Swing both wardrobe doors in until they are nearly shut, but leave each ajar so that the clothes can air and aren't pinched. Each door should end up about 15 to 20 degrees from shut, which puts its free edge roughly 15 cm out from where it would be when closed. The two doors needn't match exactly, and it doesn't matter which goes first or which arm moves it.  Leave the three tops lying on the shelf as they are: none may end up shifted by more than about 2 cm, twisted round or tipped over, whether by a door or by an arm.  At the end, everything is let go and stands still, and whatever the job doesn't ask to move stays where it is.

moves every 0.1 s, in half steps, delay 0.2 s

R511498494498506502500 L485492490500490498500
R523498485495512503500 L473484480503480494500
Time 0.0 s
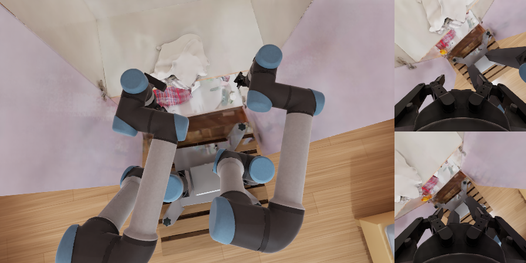C579 R553731336500600499586499449085 L451732318500600500587500451085

R541494472491522507500 L454472460505468493500
R550492465490526511500 L443466449505464493500
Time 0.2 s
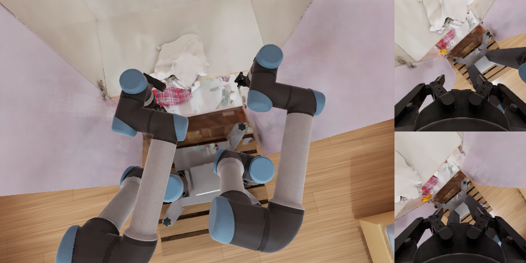C579 R555731336499600498584499446085 L449731317501600501589500455085

R562488453488534512500 L430458430505458493500
R567486448488536512500 L427454422506454491500
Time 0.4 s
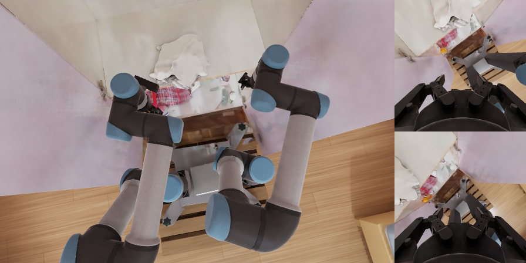C579 R560730332495600494578500437085 L443727311503600503595498469085

R572482439488542512500 L425450411507452491500
R573482433488544512500 L424448405507452493500
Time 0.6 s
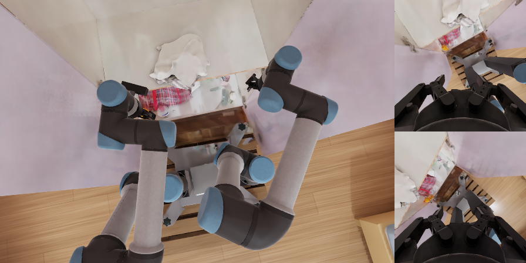C579 R565729328492599491572500431085 L437723305505600505598496479085

R572480426490546513500 L427448395509452495500
R571478422492546511500 L430448392509452495500
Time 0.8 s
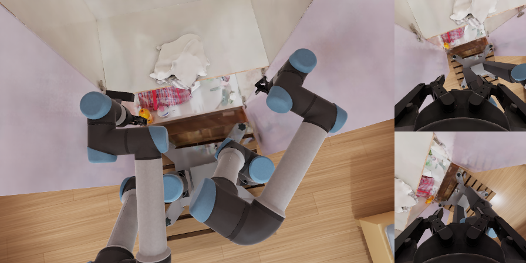C579 R572727322486598489562500421085 L430719297506599509600494494085

R566474417494548509500 L437452387509452495500
R562474415495548507500 L439452385507452495500
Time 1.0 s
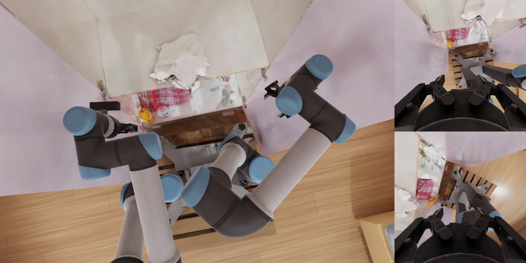C579 R579725315481598489550500413085 L424714287506599513599493510085

R556472414493548505500 L447456384507452497500
R554472415493548503500 L451456385508452499500
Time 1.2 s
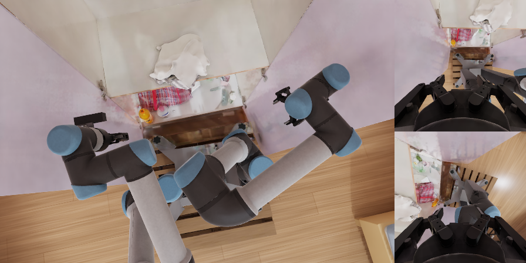C579 R585723307477597490535499406085 L418709277505599516597491524085

R552472417493548503500 L457460388508452501500
R552474417495548503500 L459460388506452499500
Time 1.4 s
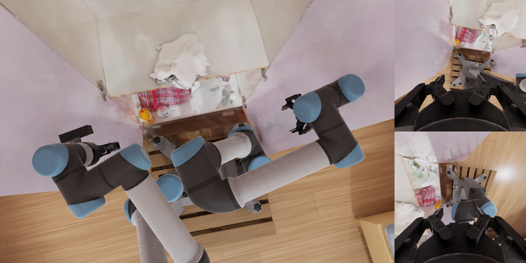C579 R590720300475596492521497402085 L413705266503598519592490539085

R555474420495548505500 L460462392504452499500
R557474422495548505500 L460464394504452499500
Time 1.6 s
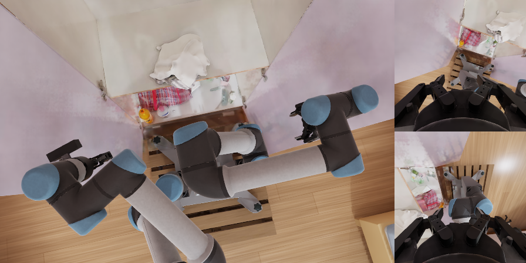C579 R595718292473596495505496400085 L409701256499598522584489552085

R566478427496546510500 L457468400504450501500
R572480428498544512500 L454470404504452499500
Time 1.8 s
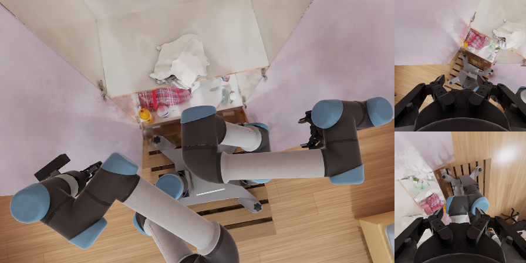C579 R600715285471596498490494401085 L405698246496597523575488565085

R583486434502540514500 L445472410505452497500
R589488439503536517500 L438474415507452497500
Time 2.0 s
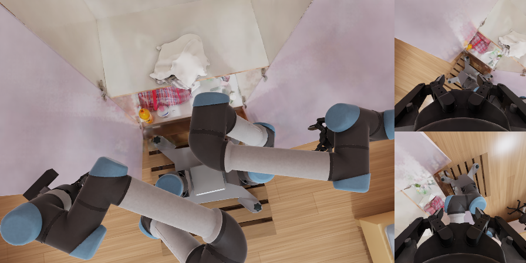C579 R607713279467595501476493403085 L401695237492597523564487576085

R595496452505532519500 L425478421507452495500
R600498459505528521500 L418480426509452493500
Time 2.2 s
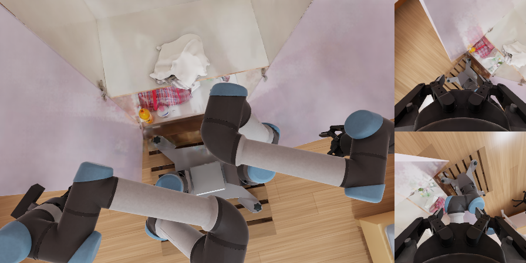C579 R615712273464593506465493407085 L396692229489597523552485584085

R600504479507524521500 L411484437509452491500
R601508492507520521500 L409486445511452492500
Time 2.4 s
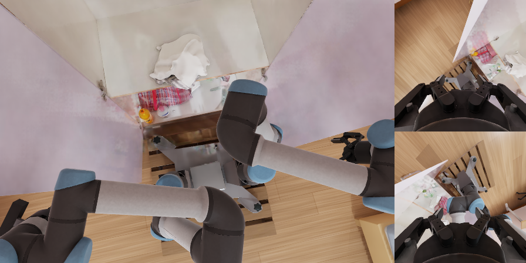C579 R627712268457590512456491411085 L386689221487596524534481592085

R593512515507514521500 L411488464512454490500
R587514526505510521500 L413488474514454488500
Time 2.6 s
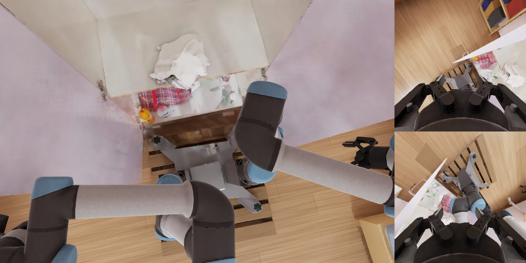C579 R636713268453586517451490413085 L378688216486596526519477595085

R571514548504506523500 L423490502516456486500
R562516558504504523500 L430490521519456485500
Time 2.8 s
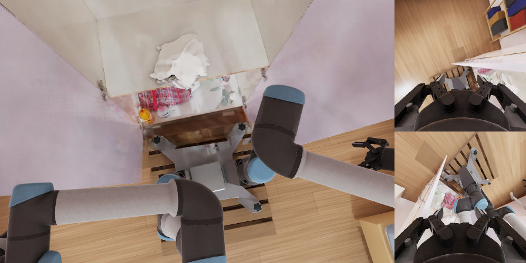C579 R642713270449584519450489414085 L372687215485595527508474596085

R533514576502498525500 L449490553519462483500
R513514585502492525500 L461488569519468481500
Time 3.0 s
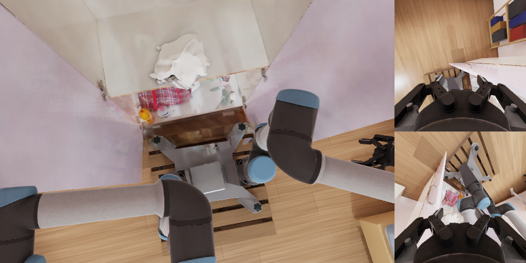C579 R649715276442579521449485415085 L364686217486594531490467594085

R491510584501490522500 L486492579518476478500
R484508576501488520500 L500494577516480476500
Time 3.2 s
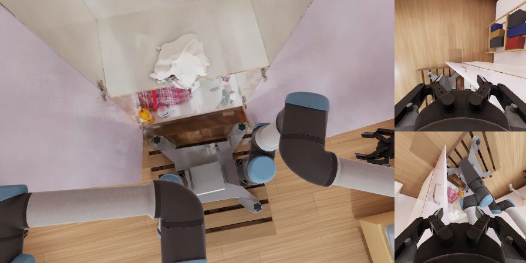C579 R650716284436574520453482414085 L361684224488593536479462590085

R481504558499490518500 L512500563514486476500
R481502544500490514500 L511504548512492476500
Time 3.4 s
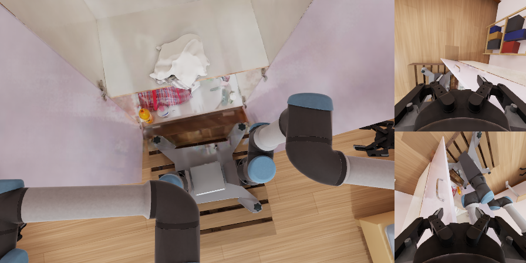C579 R649717289432571518456480412085 L361684229491592539472460587085

R489502520499496508500 L506506523506496485500
R494502509 L502504511501500492500
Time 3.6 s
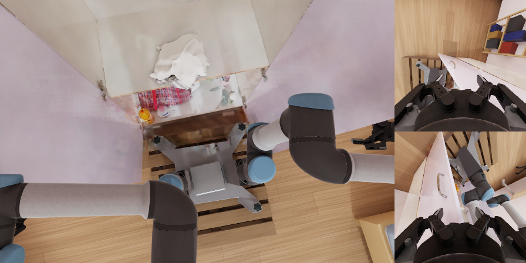C579 R647717294428568516460478411085 L362684233497590542466459585085

hold
hold
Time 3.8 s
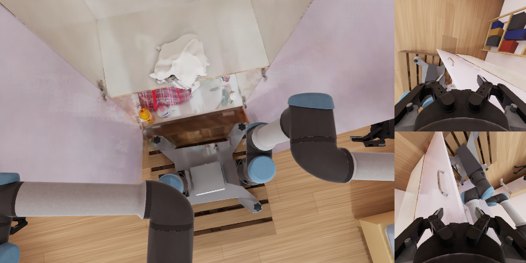C579 R647717295427567515461477411085 L363684234499590543465459584085

hold
hold
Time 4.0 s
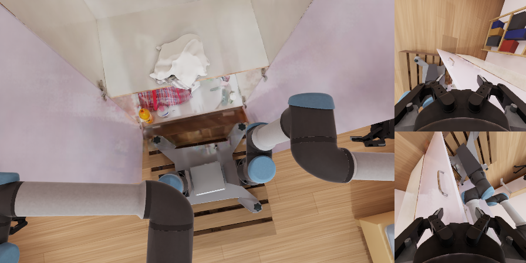C579 R647717295427567515461477411085 L363684235499590543465460584085

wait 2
R492500501499498504500 L519504497505494495500
R488500502497496508500 L538504492512490488500
R476502496494494513500 L551506496519486481500
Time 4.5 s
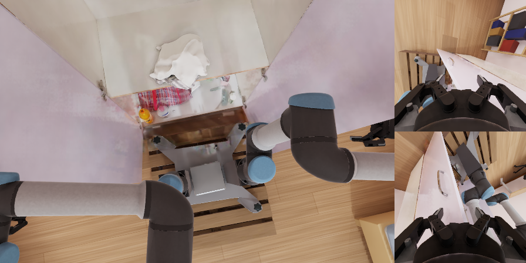C579 R646717295427566515461477411085 L363684235500590543464459584085

R471502489491492517500 L552508504522484475500
R458498481489492520500 L559504509520482477500
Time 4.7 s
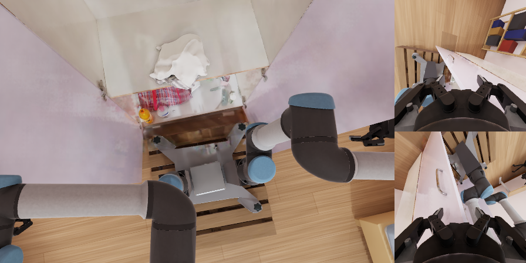C579 R645717295424564512464474411085 L368685234503587548458457580085

R453496478487492520500 L567496509515480480500
R439492476482492522500 L578494508510482487500
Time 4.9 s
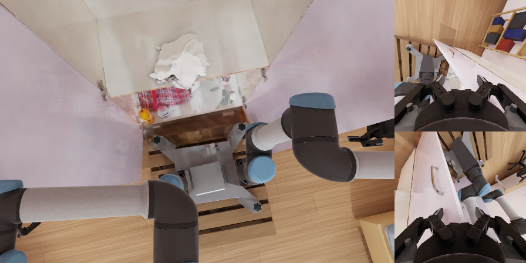C579 R641717293420559508468469411085 L373686235507583555450456575085

R433490475483490520500 L582496509506482489500
R423486476479488519500 L590496510503488492500
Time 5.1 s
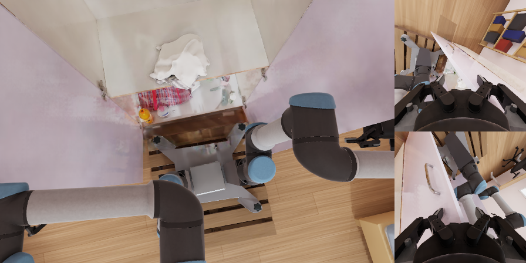C579 R637716291416554504472463412085 L379685236508581558444456570085

R417486475479488519500 L593496513499490494500
R410486480475486518500 L599496516497496495500
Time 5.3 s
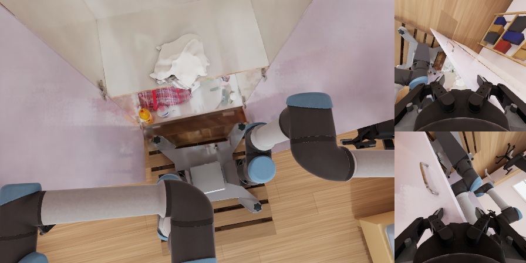C579 R630715289413549498478456413085 L387685237508580559439457567085

R406486481475484518500 L600496520494498497500
R405486489472480514500 L600496522494502497500
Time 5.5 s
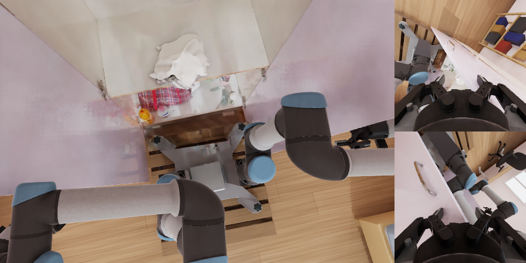C579 R622714287410543491484448416085 L396685238508581558437458566085

R406486491472478512500 L597498525494504499500
R409486500470472507500 L593498527496508499500
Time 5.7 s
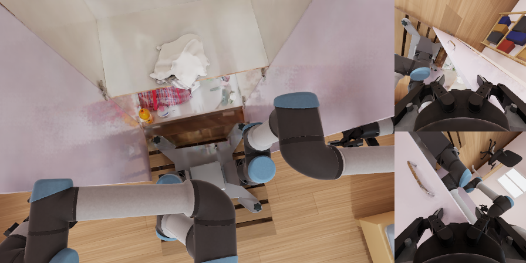C579 R613713286409536482492440420085 L405684240509582557437460567085

R411488502471468506500 L592500531496510499500
R413490511473464502500 L590500532498514500500
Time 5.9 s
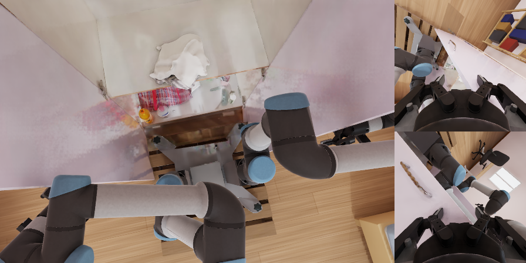C579 R603712286410530468502431428085 L415684243511583555439462570085

R417490515476460498500 L587500536498516500500
R426492523479456495500 L583500539500520498500
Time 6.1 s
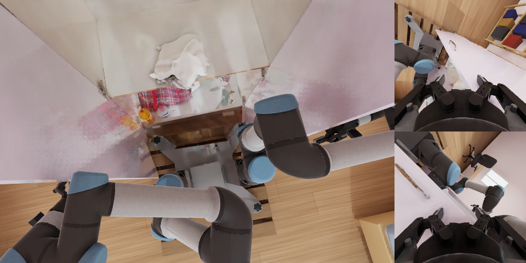C579 R597711287413527459509426433085 L421684246513583554442462572085

R431492528479454493500 L581500541503522496500
R436494532481456491500 L576502544505528495500
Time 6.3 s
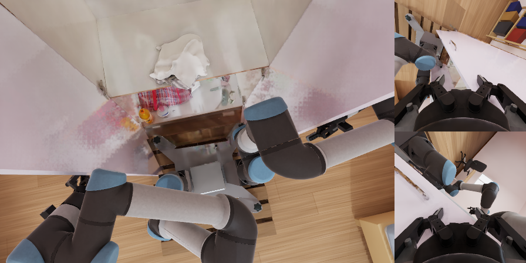C579 R590710289420525445516421440085 L429684249516583553446463575085

R440494533481456491500 L574502546507530493500
R446494532481458493500 L569500547507532491500
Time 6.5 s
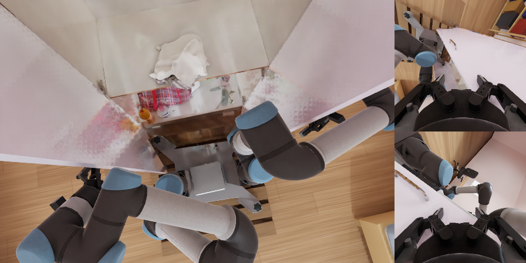C579 R584710292430523433522417448085 L436684253522582553452462579085

R450494533481458493500 L567500549507532491500
R449496528489476494500 L561500550508532489500
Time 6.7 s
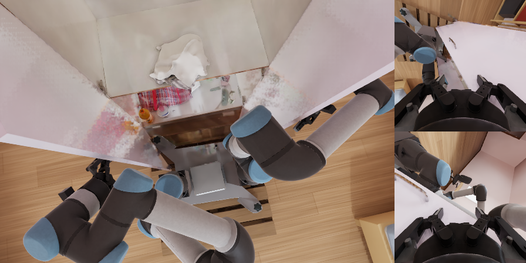C579 R579709295441520422527414457085 L442684258529580552459462583085

R447498526495490495500 L559500552506534489500
R440500523505508493500 L556498555506534487500
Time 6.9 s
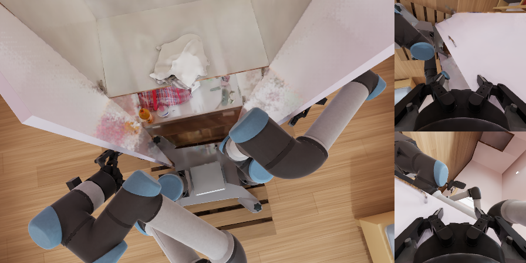C579 R575709298450517415529411465085 L448684262537578550467461586085

R436502520512514490500 L556498557506534489500
R427506515527520484500 L553500561504532486500
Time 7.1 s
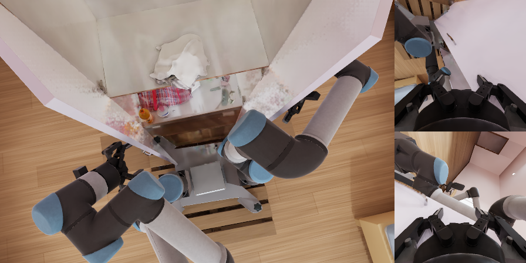C579 R569709300449518416528411464085 L453684267545576546475461589085

R423510510533520481500 L551500561504532488500
R417512511538524480500 L550500567502530488500
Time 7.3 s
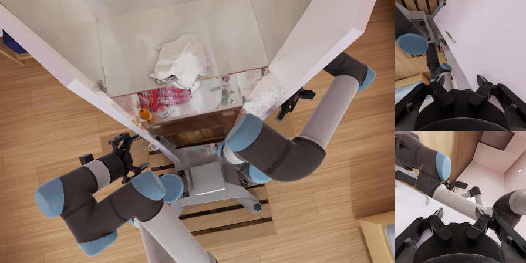C579 R563709302445526421521412457085 L458684273553573543483460590085

R414512517537528482500 L550500571502528490500
R410512528534534491500 L546500578501524492500
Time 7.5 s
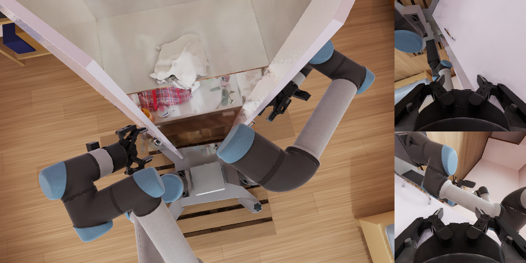C579 R554711303441542431510419443085 L463684280561571536492460591085

R409510538531538497500 L544500580503522494500
R411508549523538506500 L541500583503518494500
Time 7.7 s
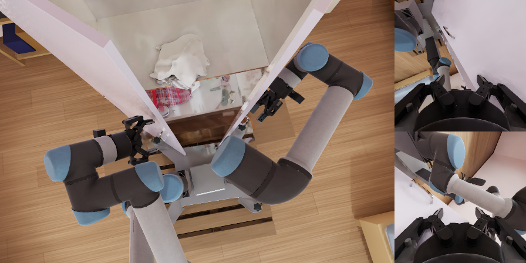C579 R548711305437549440502424435085 L467684286564569533497460591085

R413506553523536508500 L541502585501516494500
R418506560519530511500 L539502589503512496500
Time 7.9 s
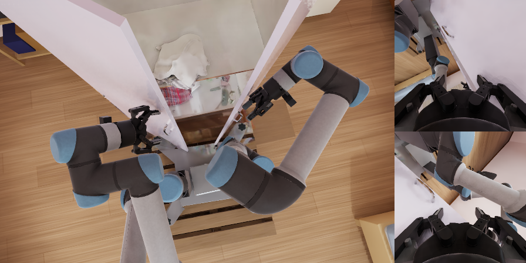C579 R537712311428553455493430429085 L471684295568568529503458591085

R419506562518526513500 L536504591502510498500
R427504563514522514500 L531502588504506499500
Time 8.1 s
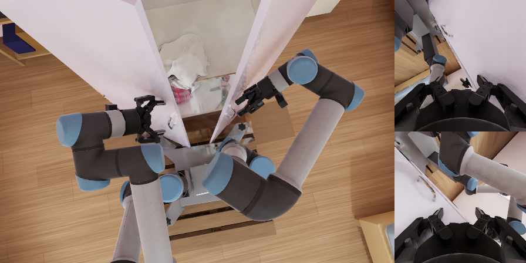C579 R531713315423553464489434426085 L474684301569567527506458591085

R433502562514520514500 L527504585504506499500
R444500560510516514500 L522502578506502499500
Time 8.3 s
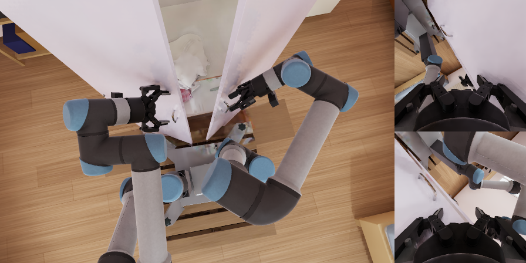C579 R524713321418550472487437424085 L477684310570567526508457590085

R451502557508514513500 L519502574506502499500
R460502548504510511500 L514500563508498499500
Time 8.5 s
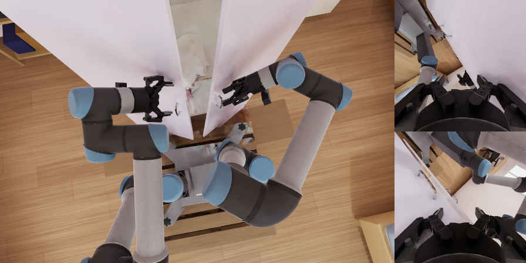C579 R518713328414547480485439422085 L480684319571566526509455589085

R465502543505510509500 L512500554508498501500
R472500534503508509500 L509500544506496501500
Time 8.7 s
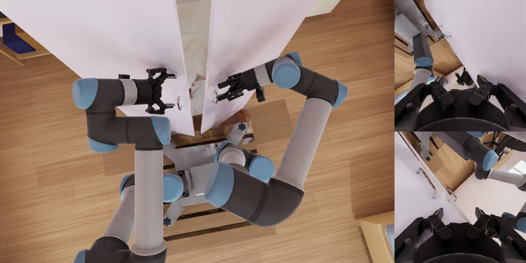C579 R515713332412545483485440422085 L481685323571565527509453588085

R479500529501508506500 L507502535506498501500
R487500520499506504500 L504502525506498499500
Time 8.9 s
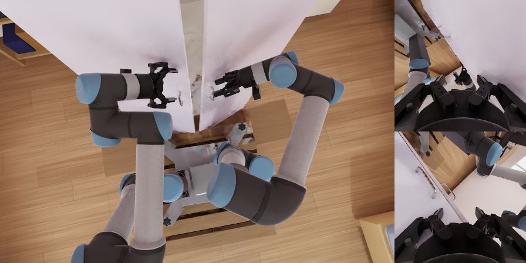C579 R512713335410542486484440421085 L481685328570565530508451587085

R490500515498506502500 L503502519506498499500
R495500505 L502502511
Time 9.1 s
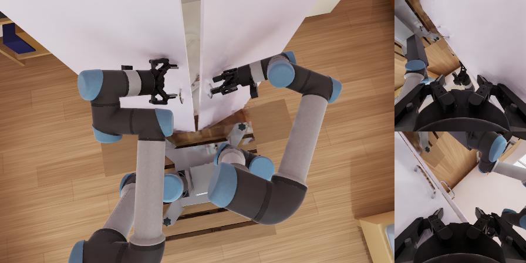C579 R511713338410541488483440422085 L482685330570564532508449586085

L501502504
hold
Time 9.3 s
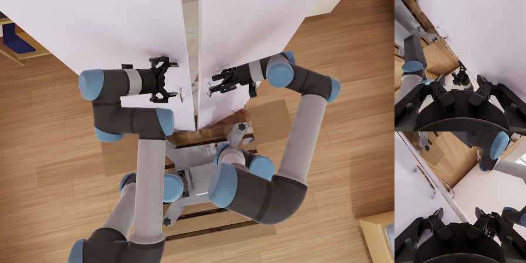C579 R510713338409540489482439423085 L482685331570563533507448585085

hold
hold
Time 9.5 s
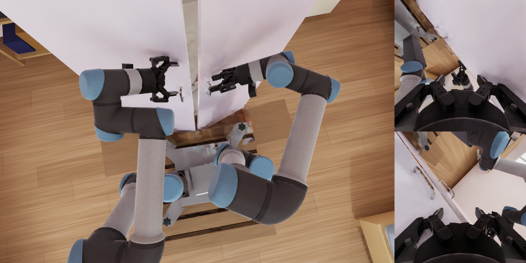C579 R510713338409540489482439423085 L482685331570563533507448585085

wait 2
R506502491498500498500 L500498488
R511504480497500495500 L498496475502500500500
R523508459491500493500 L496494451504498501500
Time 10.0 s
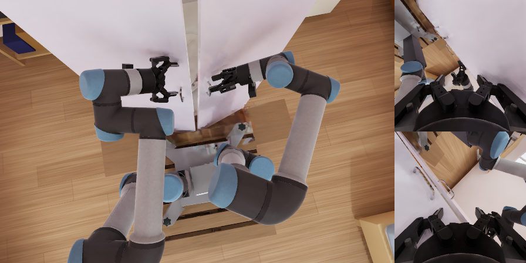C579 R510713338409541489482439423085 L482685331570563533507448585085

R531508446489500490500 L494492436506498501500
R534510437488500488500 L491492426506498499500
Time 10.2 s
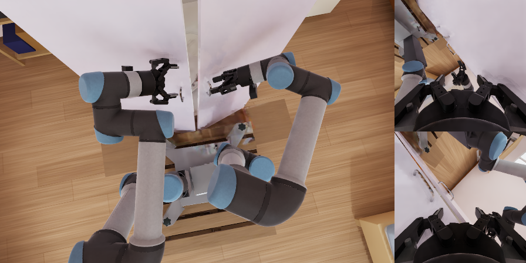C579 R513714333411543487481437425085 L482684326570563534506447585085

R534510437488502488500 L493492426
R526508449491502491500 L493494440504500499500
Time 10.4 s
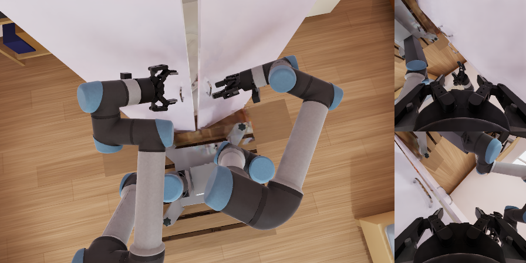C579 R515714329412545486479436426085 L481684321570562535506446584085

R520504465495502495500 L497494455
R511502483 L498498477
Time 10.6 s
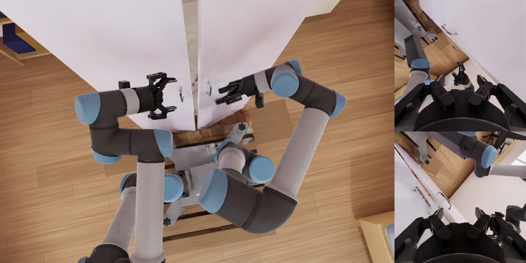C579 R518716323414548485476434429085 L481683314570562536506445583085

R505500493 L500498490
hold
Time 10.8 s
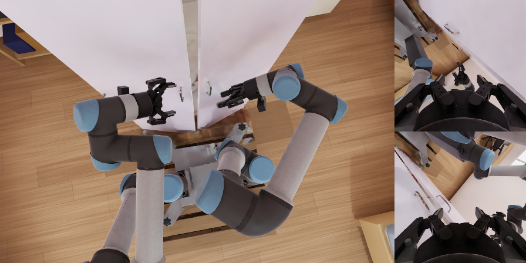C579 R519716322414548485475434429085 L481683312570561537506444583085

hold
hold
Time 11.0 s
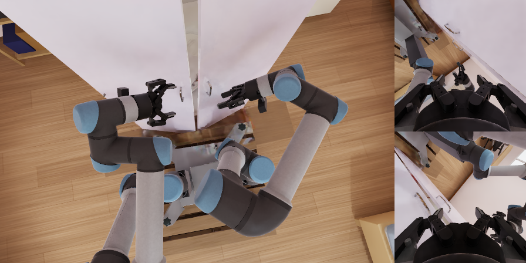C579 R519716322414548485475433430085 L481683312570561537506444583085

hold
hold
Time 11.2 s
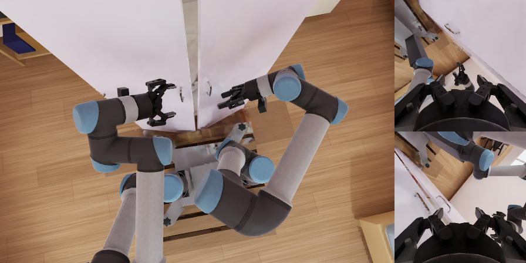C579 R519716322414548485475433430085 L481683312570561536506444583085

hold
hold
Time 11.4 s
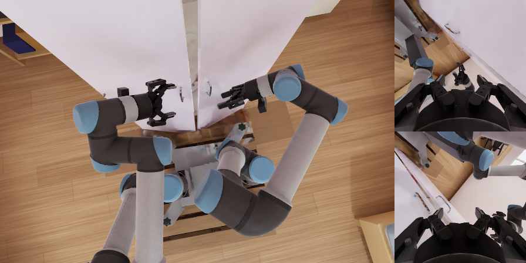C579 R519716322414548485475433430085 L481683312570561536506444583085

hold
hold
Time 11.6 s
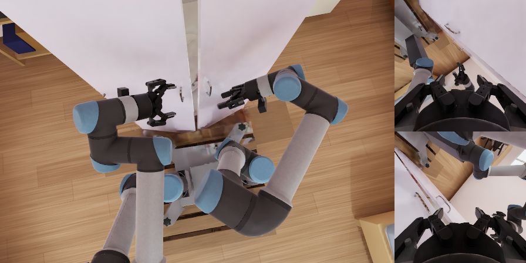C579 R519716322414548485475433430085 L481683312570561536506444583085

hold
hold
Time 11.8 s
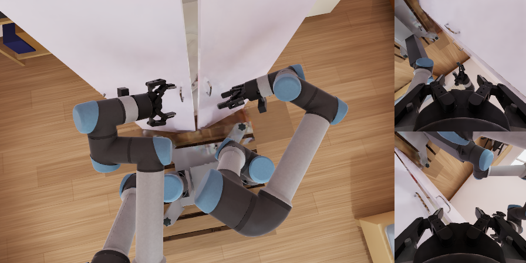C579 R519716322414548485475433430085 L481683312570561536506444583085

hold
hold
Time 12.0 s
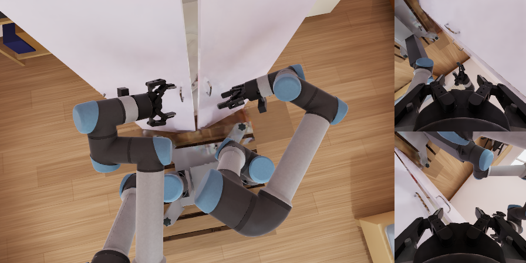C579 R519716322414548485475433430085 L481683312570561536506444583085

done
